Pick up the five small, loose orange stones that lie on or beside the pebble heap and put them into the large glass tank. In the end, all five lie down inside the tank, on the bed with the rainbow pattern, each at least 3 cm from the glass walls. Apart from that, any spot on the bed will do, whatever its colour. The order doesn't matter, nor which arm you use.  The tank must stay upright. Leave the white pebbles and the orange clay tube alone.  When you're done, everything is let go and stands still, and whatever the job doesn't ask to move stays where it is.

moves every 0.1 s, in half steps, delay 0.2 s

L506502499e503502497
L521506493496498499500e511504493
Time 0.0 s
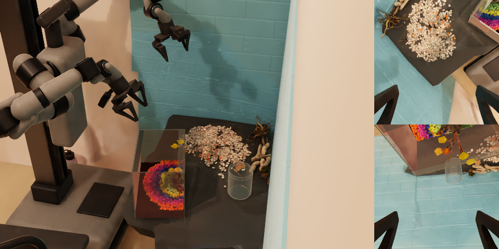C534 R462716591556582486526498596089e365697551 L491702668530595492419521445089e427651727

L543518489494496500500e521510486
L563530486492494500500e534516479
L578546480490494502500e544524470
L588562480488494503500e551530464
L596576480490494502500e556538459
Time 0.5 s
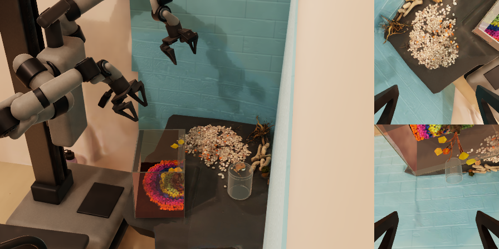C534 R462716591556582486526498596089e365697551 L501705665531594488421519442089e432653724

L598590481492496502500e558546452
L598602481492500502500e557552446
L593614485e556558443
L584622489499506504500e553566439
L567632487501510506500e546570437
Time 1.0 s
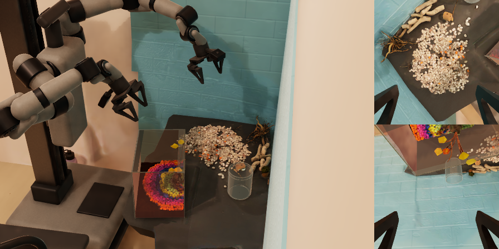C534 R462716591556582486526498596089e365697551 L526726661532593482423514437089e445663712

L552638493506512507500e539572434
L534640495509516510500e531574434
L518638497511520512500e523574434
L498636500512522514500e515570436
L483628504513522517500e507566440
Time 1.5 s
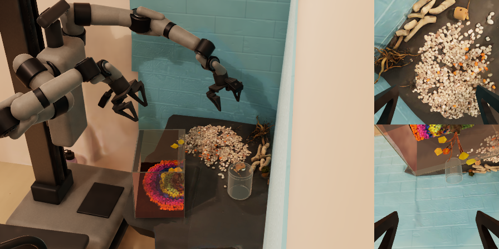C534 R462716591556582486526498596089e365697551 L542758661526595483417514446089e455680697

L473614507515520519500e504562443
L465602507515520519500e499556449
L459588502511518520500e494546454
L458572505511516518500e492538461
L462558506508512515500e492530469
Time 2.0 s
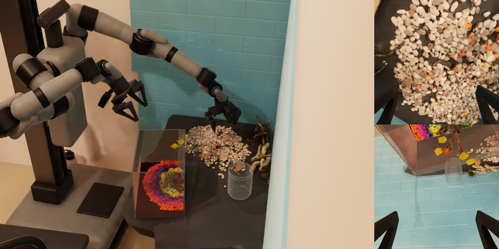C534 R462716591556582486526498596089e365697551 L538787665510599494407507465089e456695683

L470540505507510511500e494522477
L481524507506506507500e497512486
L493510504e499506494
L498504500
hold
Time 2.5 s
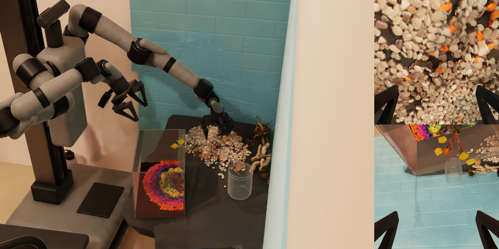C534 R462716591556582486526498596089e365697551 L531797666501600500404501473089e455701676

hold
hold
hold
hold
hold
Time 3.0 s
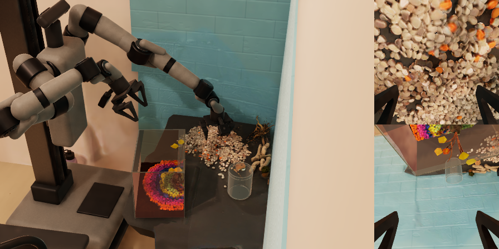C534 R462716591556582486526498596089e365697551 L531797666501600500404501474089e455701676

hold
R495500489500504500500 L498512500500500500460
R490500476500508500500 L498522500500500500460
R480500455500514500500 L496532501500500502460
R471502443500518502500 L496536501500500500474
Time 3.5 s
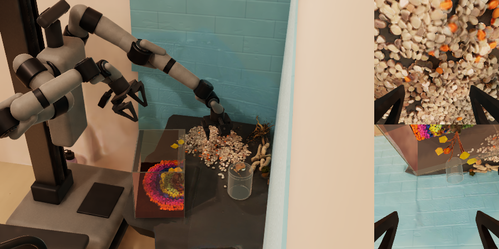C534 R461716590556582485528498596089e364698551 L531798666501600500404501473064e455702676

R470504438500520502500 L495534505500500500490
R471500435502520500500 L496530509
R475502451502516500500 L501518506
R480502464502512500500 L503514503
R489502482 L505508505
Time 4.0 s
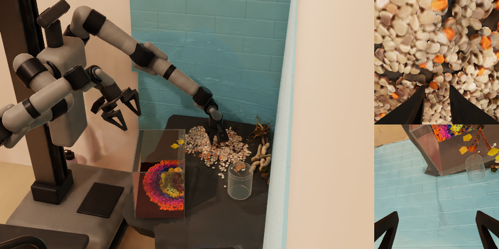C534 R455716576553582477542498591089e359707552 L529806665499600499403499474028e457707680

R496500493 L501508506
L501506504502498500493
L501506504502498500493
L499504504500500500481
L499504504500500500485
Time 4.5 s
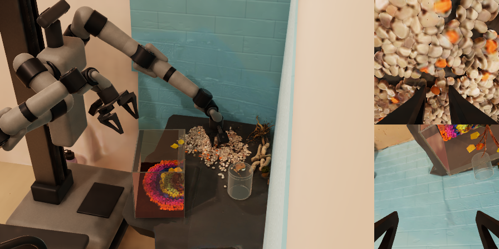C534 R453716573552582475546498589089e357710553 L530807665500600500404500474024e457709681

L501502504500500500494
L500502506
L500504506
L501502504
L499502504
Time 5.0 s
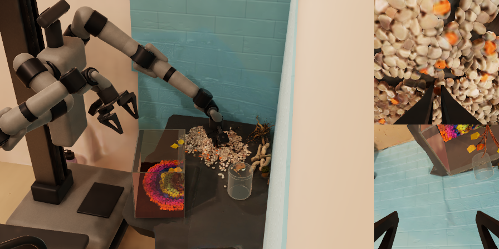C534 R453716573552582475546498589089e357710553 L530807665499600499403499474008e457709681

L500504506
hold
L500502506
L500504506
hold
L499502504
L500502506
hold
L500482502500500500492
L500464502500500500492
L502440485499502496493
L494432483500500494493
L477402467e503416576
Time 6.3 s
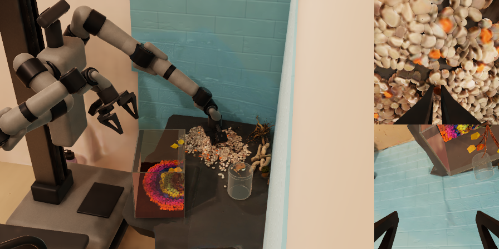C534 R453716573552582475546498589089e357710553 L527806668497600500404497473008e456705682

L447382470500504498493e502390598
L440372484501504496493
L432380476501506496493
L424392462501510496493
L418402453501514496493
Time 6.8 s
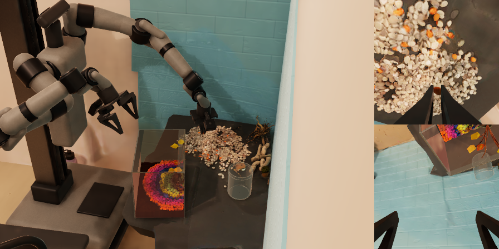C534 R453716573552582475546498589089e357710553 L514785660498600499403498476008e455686695

L414406446501514498493
L412418440501514498493
L412424430499516496493
L412444415500514498493
L420456403500514498493
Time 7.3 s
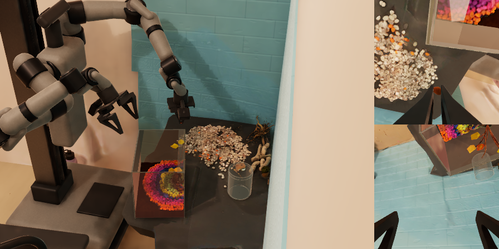C534 R453716573552582475546498589089e357710553 L491765647499600500401499487008e450670699

L437496400500514498493
L448524402500512500493
L469568417500508502493
L480598431500506502493
L486620454
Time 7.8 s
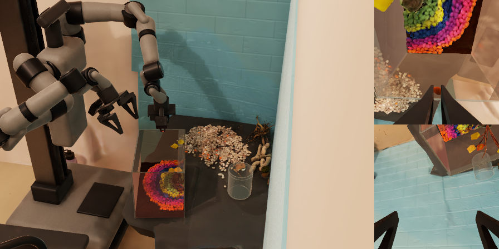C534 R453716573552582475546498589089e357710553 L476762625500600500400500496008e450671688

L490632478
L485618475
L484596461
L480560454
L483540467
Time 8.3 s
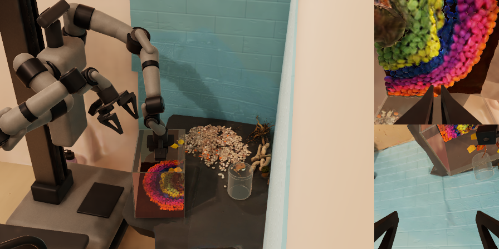C534 R453716573552582475546498589089e357710553 L474791617499600500400499497008e453691676

L496520484500502498514
L500510494500502498509
L503500495500502498506
L505498495
L503498495
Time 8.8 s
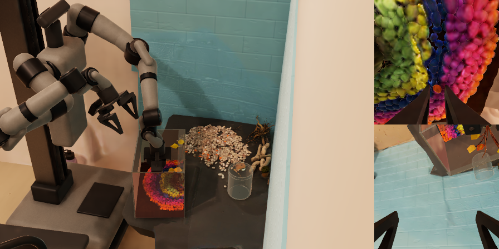C534 R453716573552582475546498589089e357710553 L471799612498600499400498497017e452699671

L501498496
L499498496
L501498498
L501496498
L502498500
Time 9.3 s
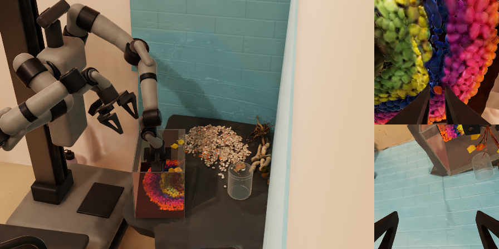C534 R453716573552582475546498589089e357710553 L472799611499600499400499498017e452698671

hold
L505480511
L508460523
L514420531
L516394537
L515370525
L509364518
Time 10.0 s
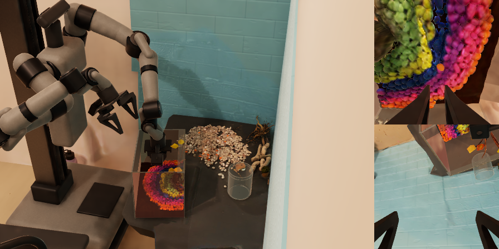C534 R453716573552582475546498589089e357710553 L473790616500600500400500500017e453691676

L509376537500502500500
L513390561500504500500
L535424580500504498512
L552450584500506498512
L575490584502510500507
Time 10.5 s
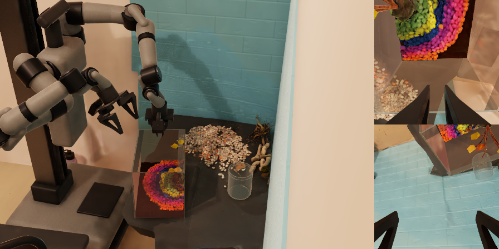C534 R453716573552582475546498589089e357710553 L476761625499600500400499502019e450670687

L593516580500512500500
L608540559500512500500
L608560545500512500500
L590588522501514504500
L575602504500514506500
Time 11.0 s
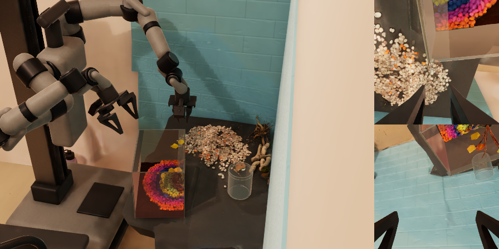C534 R453716573552582475546498589089e357710553 L499762643502600499401502513027e448668696

L562616491499514504500
L550624485499510504500
L527614477500508506500
L509604477500504506500
L497576480497502505500
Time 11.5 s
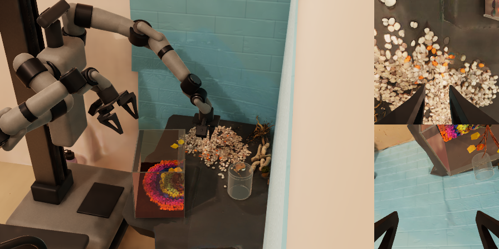C534 R453716573552582475546498589089e357710553 L520787646502600501403502524027e455689686

L491554488
L494526491
L499508494
L499502494
L499500496
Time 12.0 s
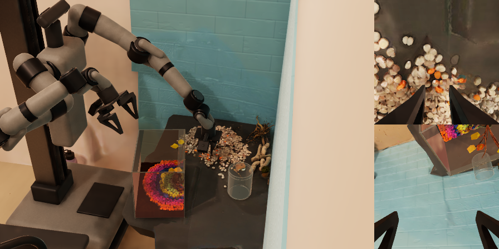C534 R453716573552582475546498589089e357710553 L521801644500600501403500526027e454701678

hold
hold
hold
hold
hold
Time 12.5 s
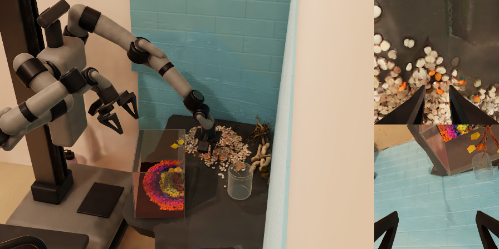C534 R453716573552582475546498589089e357710553 L521801643500600500403500525027e454701678

L498514499
L496526501
L494532501
L497530497
L501520496
L499514496
L501508496500500498494
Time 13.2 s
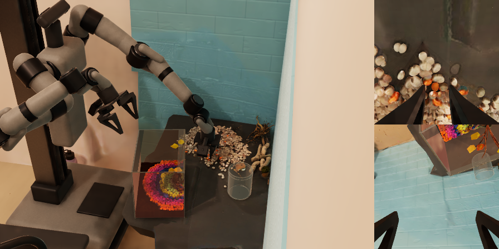C534 R453716573552582475546498589089e357710553 L520807644499600500403499525027e454705676

L500508498500500500494
L498506499500502500481
L494506500500502500484
L494506500500500500495
L495504497
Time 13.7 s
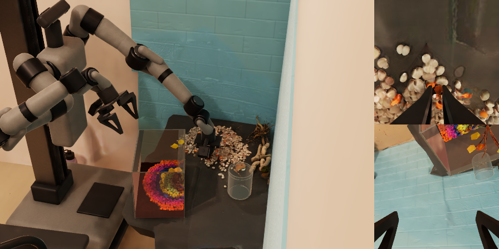C534 R453716573552582475546498589089e357710553 L521807643500600500403500525009e453706674

L496504499
L496504501
L496504501
L496504501
L496504501
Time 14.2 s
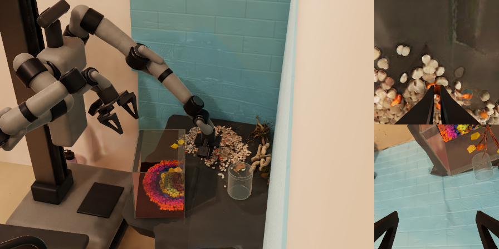C534 R453716573552582475546498589089e357710553 L521807643501600500403501525007e453706675

L496504499
L496504499
L496504499
L496504501
L496504501
L496504501
L496484501500500502494
L496464501500500502494
L495418503500500500494
L503376514
L495350520500492494494
L479348522500488494494
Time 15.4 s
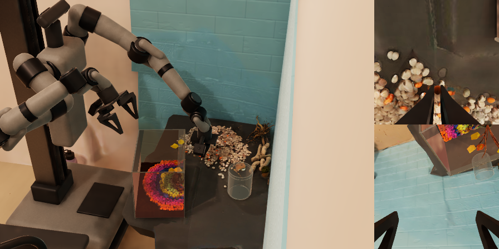C534 R453716573552582475546498589089e357710553 L516800641497600499404497526007e454699681

L452362512500488494494
L438370508502486493494
L416390495503484495494
L407402484500482494494
L402428457499484496494
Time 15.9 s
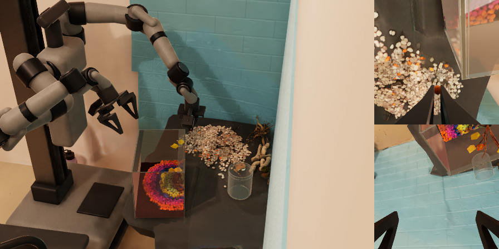C534 R453716573552582475546498589089e357710553 L501769643498600500401498516007e451673694

L406446437499486496494
L426482422499490496494
L439512414500494498494
L465558418500494498494
L481592424500494500494
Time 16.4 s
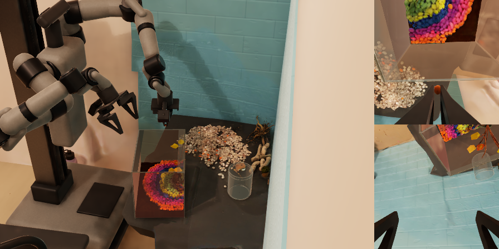C534 R453716573552582475546498589089e357710553 L478759631499600500400499502007e448667692

L488618452
L489630474
L492624485
L494608483
L490570476
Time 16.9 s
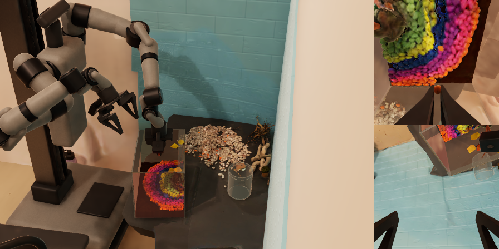C534 R453716573552582475546498589089e357710553 L473785618498600500400498498007e453686679

L491546482
L504520491499502496514
L512506497500500494510
L512500499501500496508
L511498501
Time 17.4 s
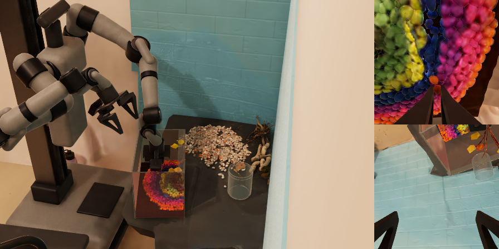C534 R453716573552582475546498589089e357710553 L471799615498600499400498498012e453698674

L511496501
L509496502
L509496502
L509496502
L506498500
hold
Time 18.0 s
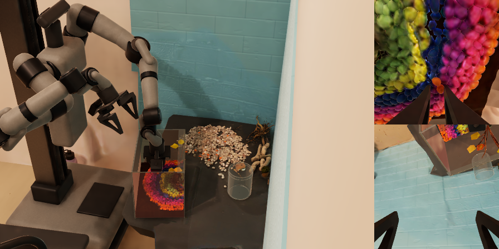C534 R453716573552582475546498589089e357710553 L471800615499600499400499498016e453698673

hold
hold
hold
L503476505
L507454513
L511410518
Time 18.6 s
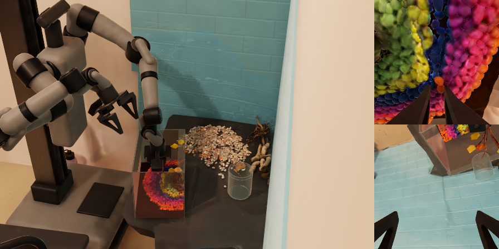C534 R453716573552582475546498589089e357710553 L472799615500600500400500498016e453697674

L511380518
L512358514
L507360519
L509384545
L515404566
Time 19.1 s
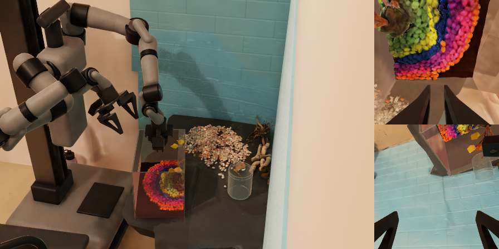C534 R453716573552582475546498589089e357710553 L474774619500600500400500499016e452680681

L535442588500494500512
L555468595500494498512
L578490602500494498507
L590496601500494500500
L596516579500494500500
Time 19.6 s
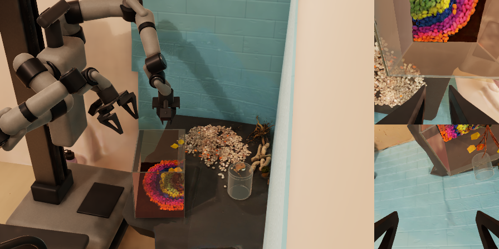C534 R453716573552582475546498589089e357710553 L482757637500600500400500497026e448666695

L595538567500492498500
L567586545499494502500
L546622534499496504500
L523642519
L515646511501498504500
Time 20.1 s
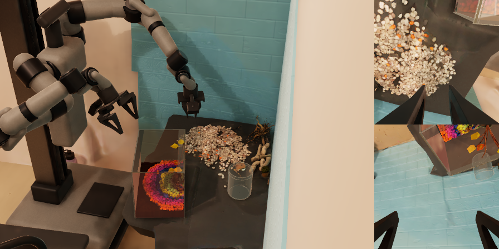C534 R453716573552582475546498589089e357710553 L505766654502600499400502492026e449671701

L505632503
L497616497
L494582493
L495556495
L499528494
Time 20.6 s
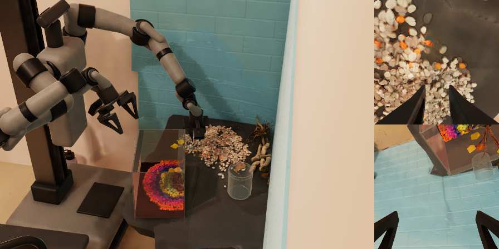C534 R453716573552582475546498589089e357710553 L509797658499600501400499491026e456691696

L502510493
L502502493
L501502496
L501502496
L501502496
L499502496
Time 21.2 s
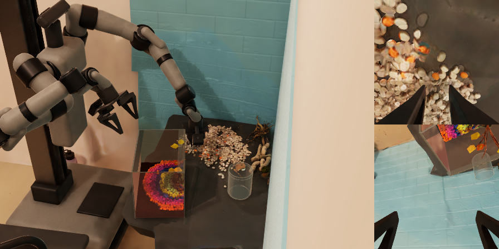C534 R453716573552582475546498589089e357710553 L508802657499600501400499491026e456695694

hold
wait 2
L500514500
L498526500
L497530503
L498526499
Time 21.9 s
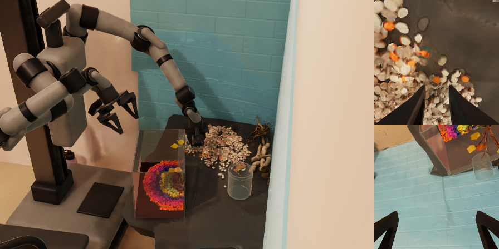C534 R453716573552582475546498589089e357710553 L508803657499600500400499491026e456696694

L501518498
L502512500
L500510500500500500494
L500510500500500500494
L498508500500500500481
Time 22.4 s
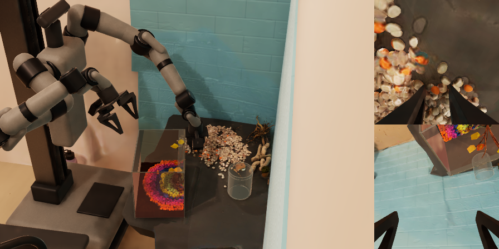C534 R453716573552582475546498589089e357710553 L508807657499600500400499491026e456700693

L496508501500500500485
L494508501500500502495
L492508502
L492508502
L494508501
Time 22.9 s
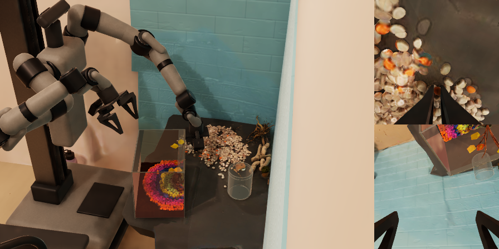C534 R453716573552582475546498589089e357710553 L509807657500600500400500490007e456699693

L494506501
L494506501
L494506501
L494506501
L494506501
L494506501
L494506501
L494506501
L494506501
L494488501500500500493
L494470501500500500493
L498422499500500500493
L507382504
L508356506
L500352508
L484354504502502500493
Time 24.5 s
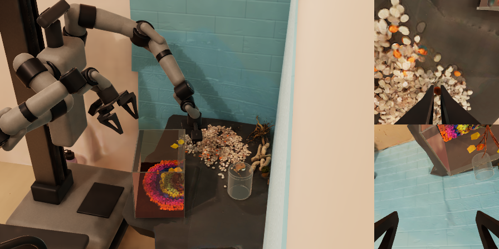C534 R453716573552582475546498589089e357710553 L507793655500600499400500491007e455689697

L478354502502504500493
L458378490502504500493
L446400481502504500493
L423442456500506500493
L412472438500506498493
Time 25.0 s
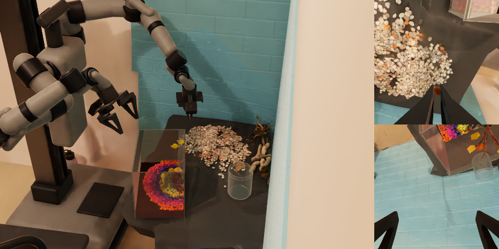C534 R453716573552582475546498589089e357710553 L501761653500600499400500495007e448668701

L412494415500508500493
L416504398502510500493
L434514395500510500493
L443530407501508504493
L471562425
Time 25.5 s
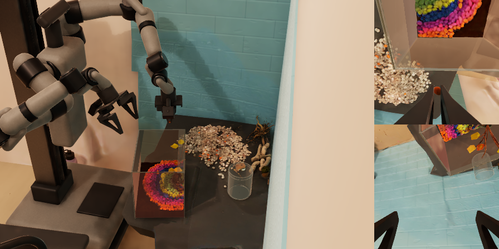C534 R453716573552582475546498589089e357710553 L481758634501600500400501501007e448666695

L486588436502502500493
L486618460
L489632482
L499624494
L505604488
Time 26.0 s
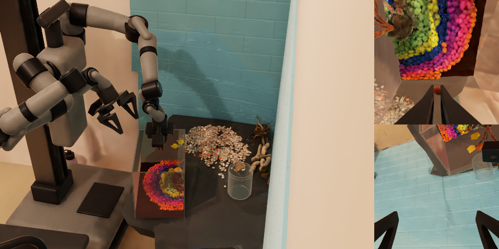C534 R453716573552582475546498589089e357710553 L475778617500600499400500504007e452681680

L504568483
L497544486
L499522496500502502514
L500510502500500502509
L501502506502500500507
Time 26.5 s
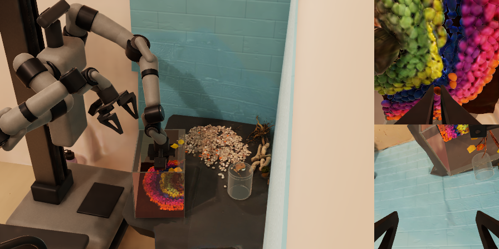C534 R453716573552582475546498589089e357710553 L476798614500600499400500503008e453697673

L503500503
L503498503
L503500503
L504500507
L503498505
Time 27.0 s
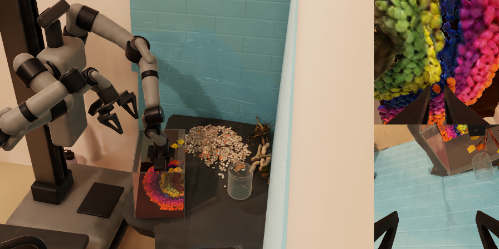C534 R453716573552582475546498589089e357710553 L475799614499600499400499504016e453697673

hold
hold
L498474509
L496450516
L498402515
L502370514
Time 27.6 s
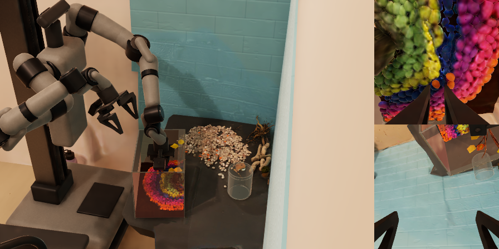C534 R453716573552582475546498589089e357710553 L475797616499600500400499505016e453694674

L508350515
L507356527
L511382561
L515402583
L529446606498494500512
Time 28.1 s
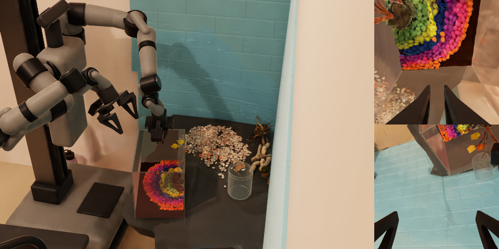C534 R453716573552582475546498589089e357710553 L475767622500600501400500505016e451674685

L547480618498496499512
L557522626500496500507
L561542619500496502500
L566558605499496502500
L568572604499494502500
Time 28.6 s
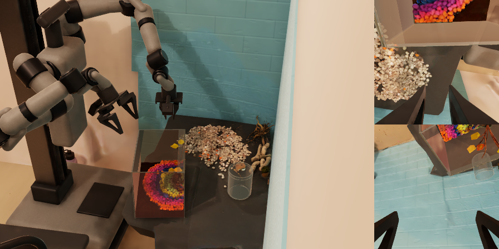C534 R453716573552582475546498589089e357710553 L485760649501600500400501503026e445664705

L564582604500494502500
L562586596
L560594588
L557602587501496504500
L543602574
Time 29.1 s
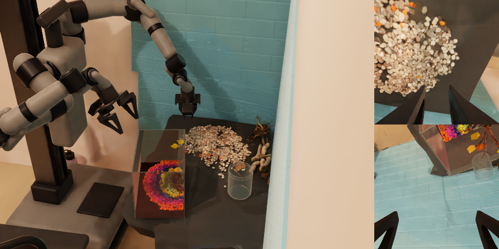C534 R453716573552582475546498589089e357710553 L503778673502600499400502501026e448673713

L532596552
L513572519
L509550502
L504524493
L502506491
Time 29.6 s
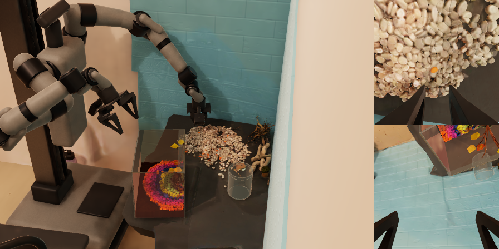C534 R453716573552582475546498589089e357710553 L512800690500600502400500499026e452689713

L500500492
L500500492
L500500492
L500500492
L499500494
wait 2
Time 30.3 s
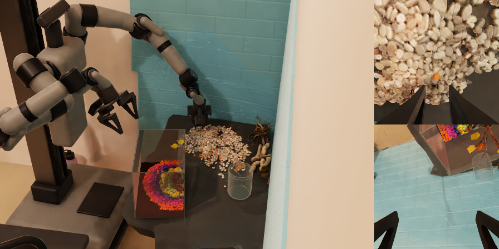C534 R453716573552582475546498589089e357710553 L513802689500600501400500499026e453691712

L500514498
L498526499
L496530501
L500526502
L506516500
L506512500
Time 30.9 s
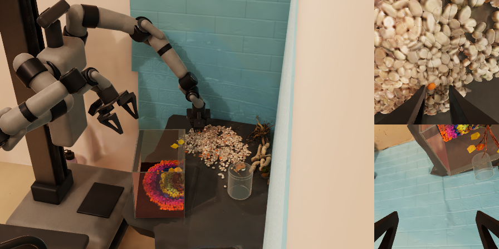C534 R453716573552582475546498589089e357710553 L512806689498600500400498499026e453694711

L504508501499500496494
L504508501499500496494
L500508502500500498482
L499506502500500500485
L495506503500500500495
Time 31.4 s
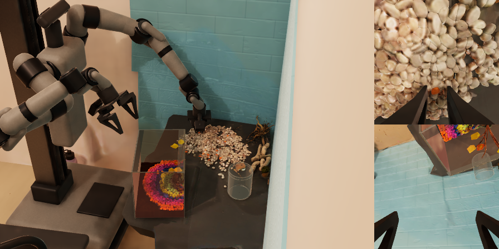C534 R453716573552582475546498589089e357710553 L513807689500600500400500499016e454695711

L497506503
L497504503
L496504501
hold
L498484500500500500492
L498466500500500500492
L484428477500500500493
L478396464
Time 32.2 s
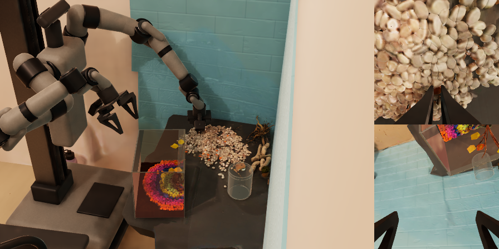C534 R453716573552582475546498589089e357710553 L512807688499600499400499500008e453694711

L468384440
L458386432
L448396425
L447400423
L446406417
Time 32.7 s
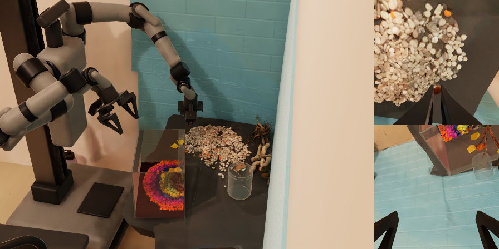C534 R453716573552582475546498589089e357710553 L501785674498600499400498500008e450678712

L444408409
L444412395
L442420395
L442436393
L441448389
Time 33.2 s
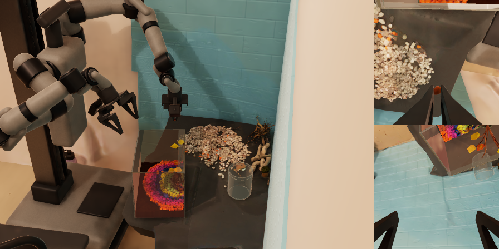C534 R453716573552582475546498589089e357710553 L486765653498600500400498498008e447667706

L454484394
L468514399
L484562420
L484594430
L487620458
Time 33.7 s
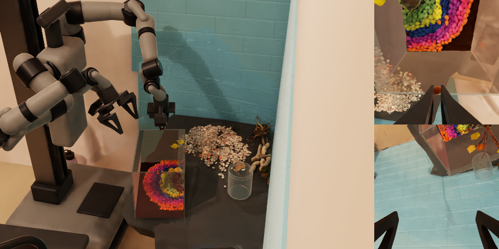C534 R453716573552582475546498589089e357710553 L476761626501600499400501499008e450670690

L491630480
L490624502
L488604503
L489570497
L491546498
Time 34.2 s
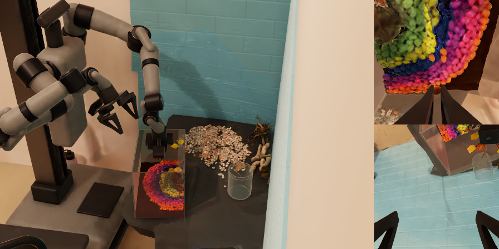C534 R453716573552582475546498589089e357710553 L473790618499600499400499499008e454690679

L502522501501498498514
L507508502501498498509
L505502505501500498506
L505498503
L505498503
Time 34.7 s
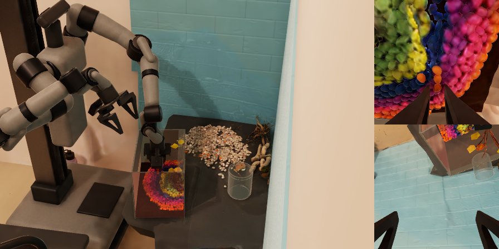C534 R453716573552582475546498589089e357710553 L471799618498600499400498498017e454698677

L505498503
L505498503
L505498503
L504498501
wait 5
L506474500
L511452501
L511406501
L504376501
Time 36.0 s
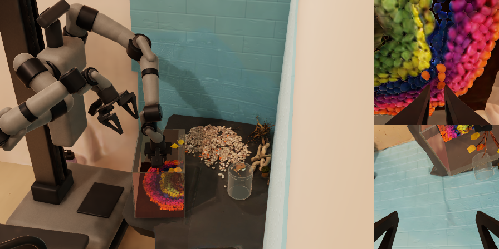C534 R453716573552582475546498589089e357710553 L473797618501600500400501499016e454695677

L505358505
L501362520497502503500
L503384553491512506500
L513400575487518505500
L531440591483524506512
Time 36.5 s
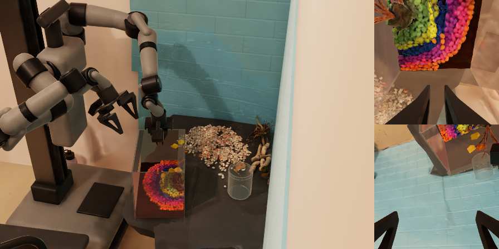C534 R453716573552582475546498589089e357710553 L474768621499600499400499503016e451676686

L537474598482528509512
L546524598478536512507
L554556591472544513500
L555590579471546518500
L555612577474544519500
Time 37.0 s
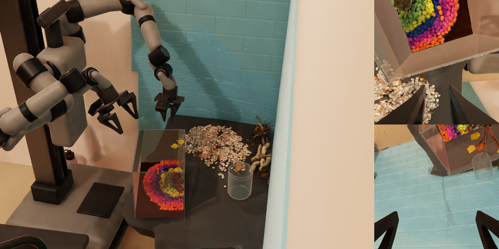C534 R453716573552582475546498589089e357710553 L483759640491598481406498534027e445666709

L544626559476542519500
L539628542477538516500
L526618522485524512500
L507612511490514511500
L495580495494510508500
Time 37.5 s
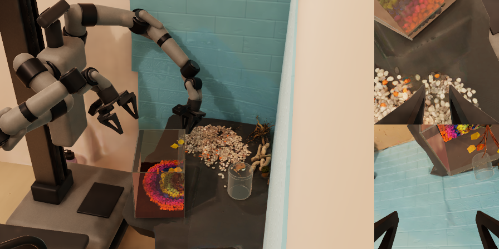C534 R453716573552582475546498589089e357710553 L499786657472590468425500566027e452689715

L491554490497504505500
L492524492
L499506494
hold
hold
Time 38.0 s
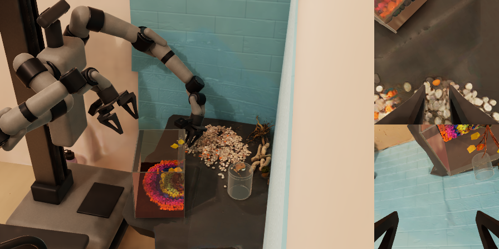C534 R453716573552582475546498589089e357710553 L499801657467588467429500571027e455703709

hold
hold
hold
hold
hold
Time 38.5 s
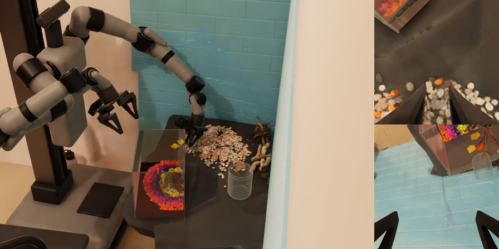C534 R453716573552582475546498589089e357710553 L500801657467588466429500570027e455704709

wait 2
L495508497
L491514496
L490522494
L490526492
L492528494
L497528495
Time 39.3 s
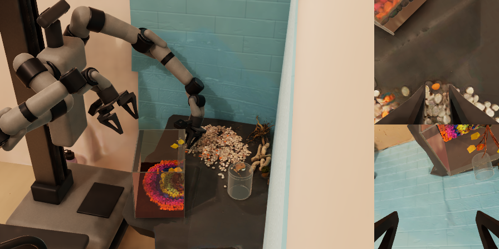C534 R453716573552582475546498589089e357710553 L498803656466588467429500571027e455705709

L500522498
L500514494
L500514498500498498494
L500512500502498500494
L499510502502498500482
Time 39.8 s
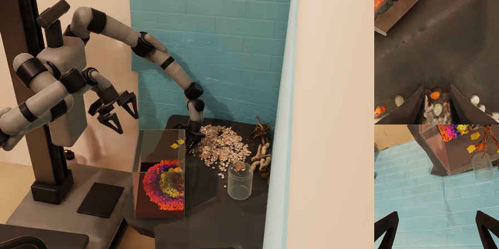C534 R453716573552582475546498589089e357710553 L497808655466588466430500571026e455708707

L499508504502498500485
L497506505502498500495
L499506504
L501504504
L501504504
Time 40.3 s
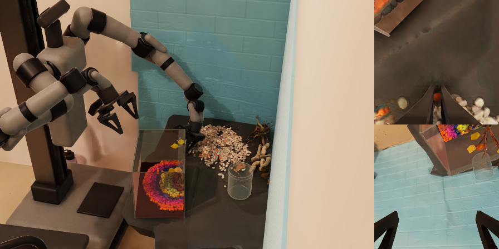C534 R453716573552582475546498589089e357710553 L497808655467588466429501571007e455708707

L501504504
L501504504
L501504504
L501504504
L500504502
L501504504
L501504504
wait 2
L501486506500500500493
L504468507500500500493
L501430510502498500493
L500390500
L490362486505492495493
L479358481511482493493
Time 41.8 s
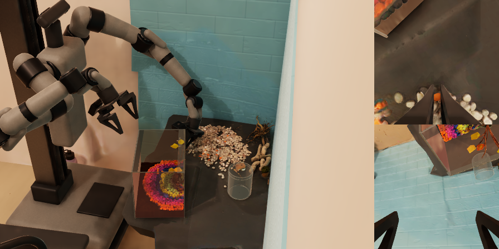C534 R453716573552582475546498589089e357710553 L496802656467588466428499570007e454702711

L464362466518472489493
L464366457523462486493
L456376441525458483493
L451384430527456483493
L445420415528460487493
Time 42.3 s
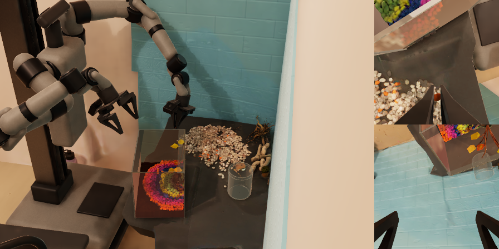C534 R453716573552582475546498589089e357710553 L488771650480595475412494548007e447674715

L446448400524466488493
L454490392520472491493
L461526396517476494493
L477570411512482497493
L475600426508488500493
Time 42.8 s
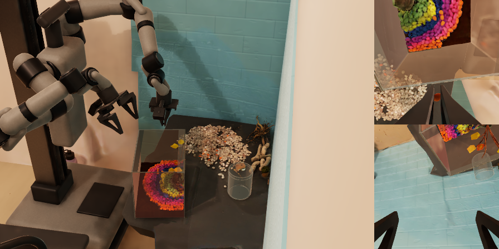C534 R453716573552582475546498589089e357710553 L478759630498600495401499512007e447666697

L480620454505494503493
L481628474
L493618481
L500600477
L496564470
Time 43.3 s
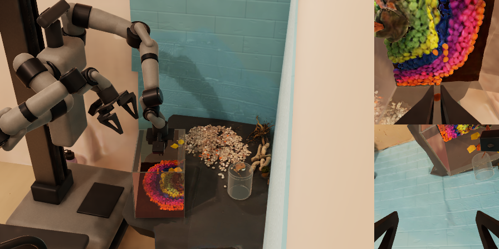C534 R453716573552582475546498589089e357710553 L475785619500600501400500504007e453687679

L492542475
L496522484496500501514
L496512491498500500510
L496504493498502500507
L500498494
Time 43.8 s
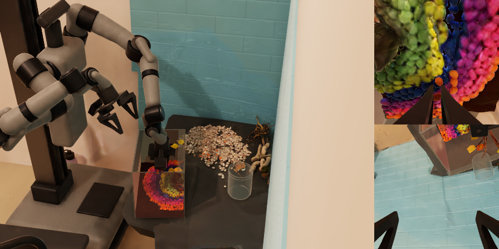C534 R453716573552582475546498589089e357710553 L476798616500600500400500503012e453697674

L500498494
L500498494
L499498494
L499498496
L499498496
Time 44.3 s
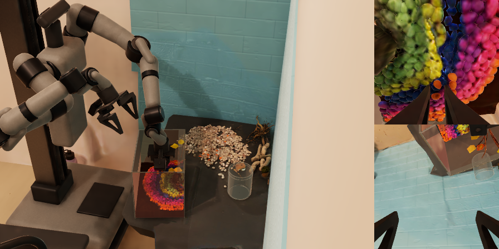C534 R453716573552582475546498589089e357710553 L476799615500600500400500504016e453698674

L499498496
hold
hold
hold
L500478500
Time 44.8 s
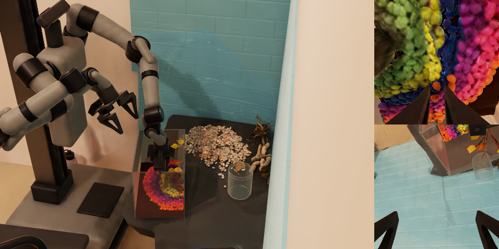C534 R453716573552582475546498589089e357710553 L476799615500600500400500504016e453697674

L500456500
L498414500
L500386502
L506366499
L504366501
L503384503500498500529
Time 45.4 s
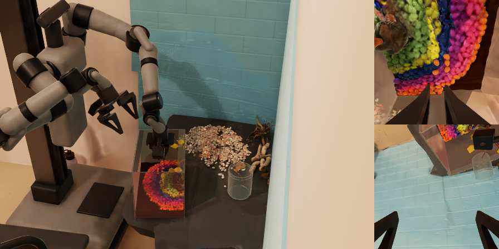C534 R453716573552582475546498589089e357710553 L475781615500600500400500505016e453686677

L504400501500498500529
L500432502500498502517
L498452500
L496476501
L498488499
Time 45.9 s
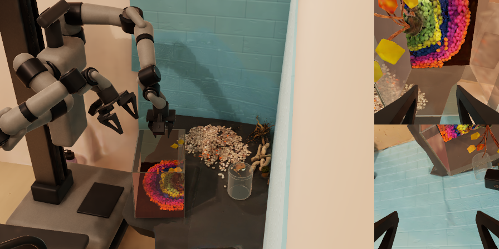C534 R453716573552582475546498589089e357710553 L477758615501600501400500504044e449670679

L496496499
L496496499
L498496499
L498496499
L498498499
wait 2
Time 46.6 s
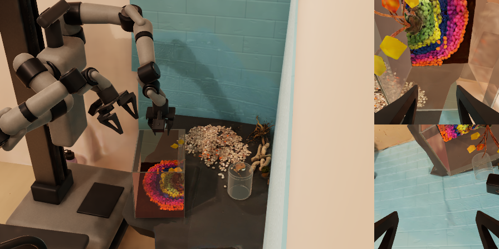C534 R453716573552582475546498589089e357710553 L476756615500600501400500504044e448669680

hold
hold
hold
hold
hold
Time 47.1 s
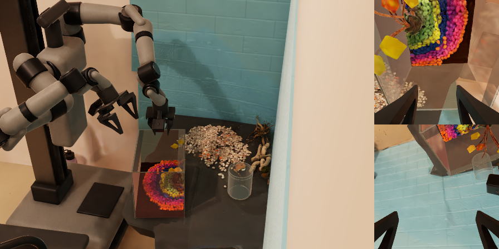C534 R453716573552582475546498589089e357710553 L476756615500600500400500504044e448669680

hold
hold
hold
hold
hold
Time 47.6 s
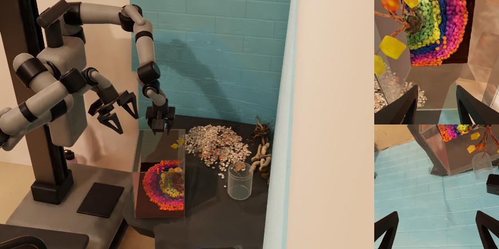C534 R453716573552582475546498589089e357710553 L476756615500600500400500504044e448669680

hold
hold
hold
hold
hold
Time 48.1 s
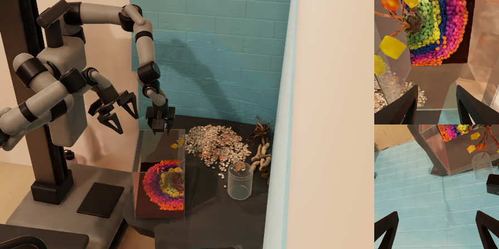C534 R453716573552582475546498589089e357710553 L476756615500600500400500504044e448669680

done
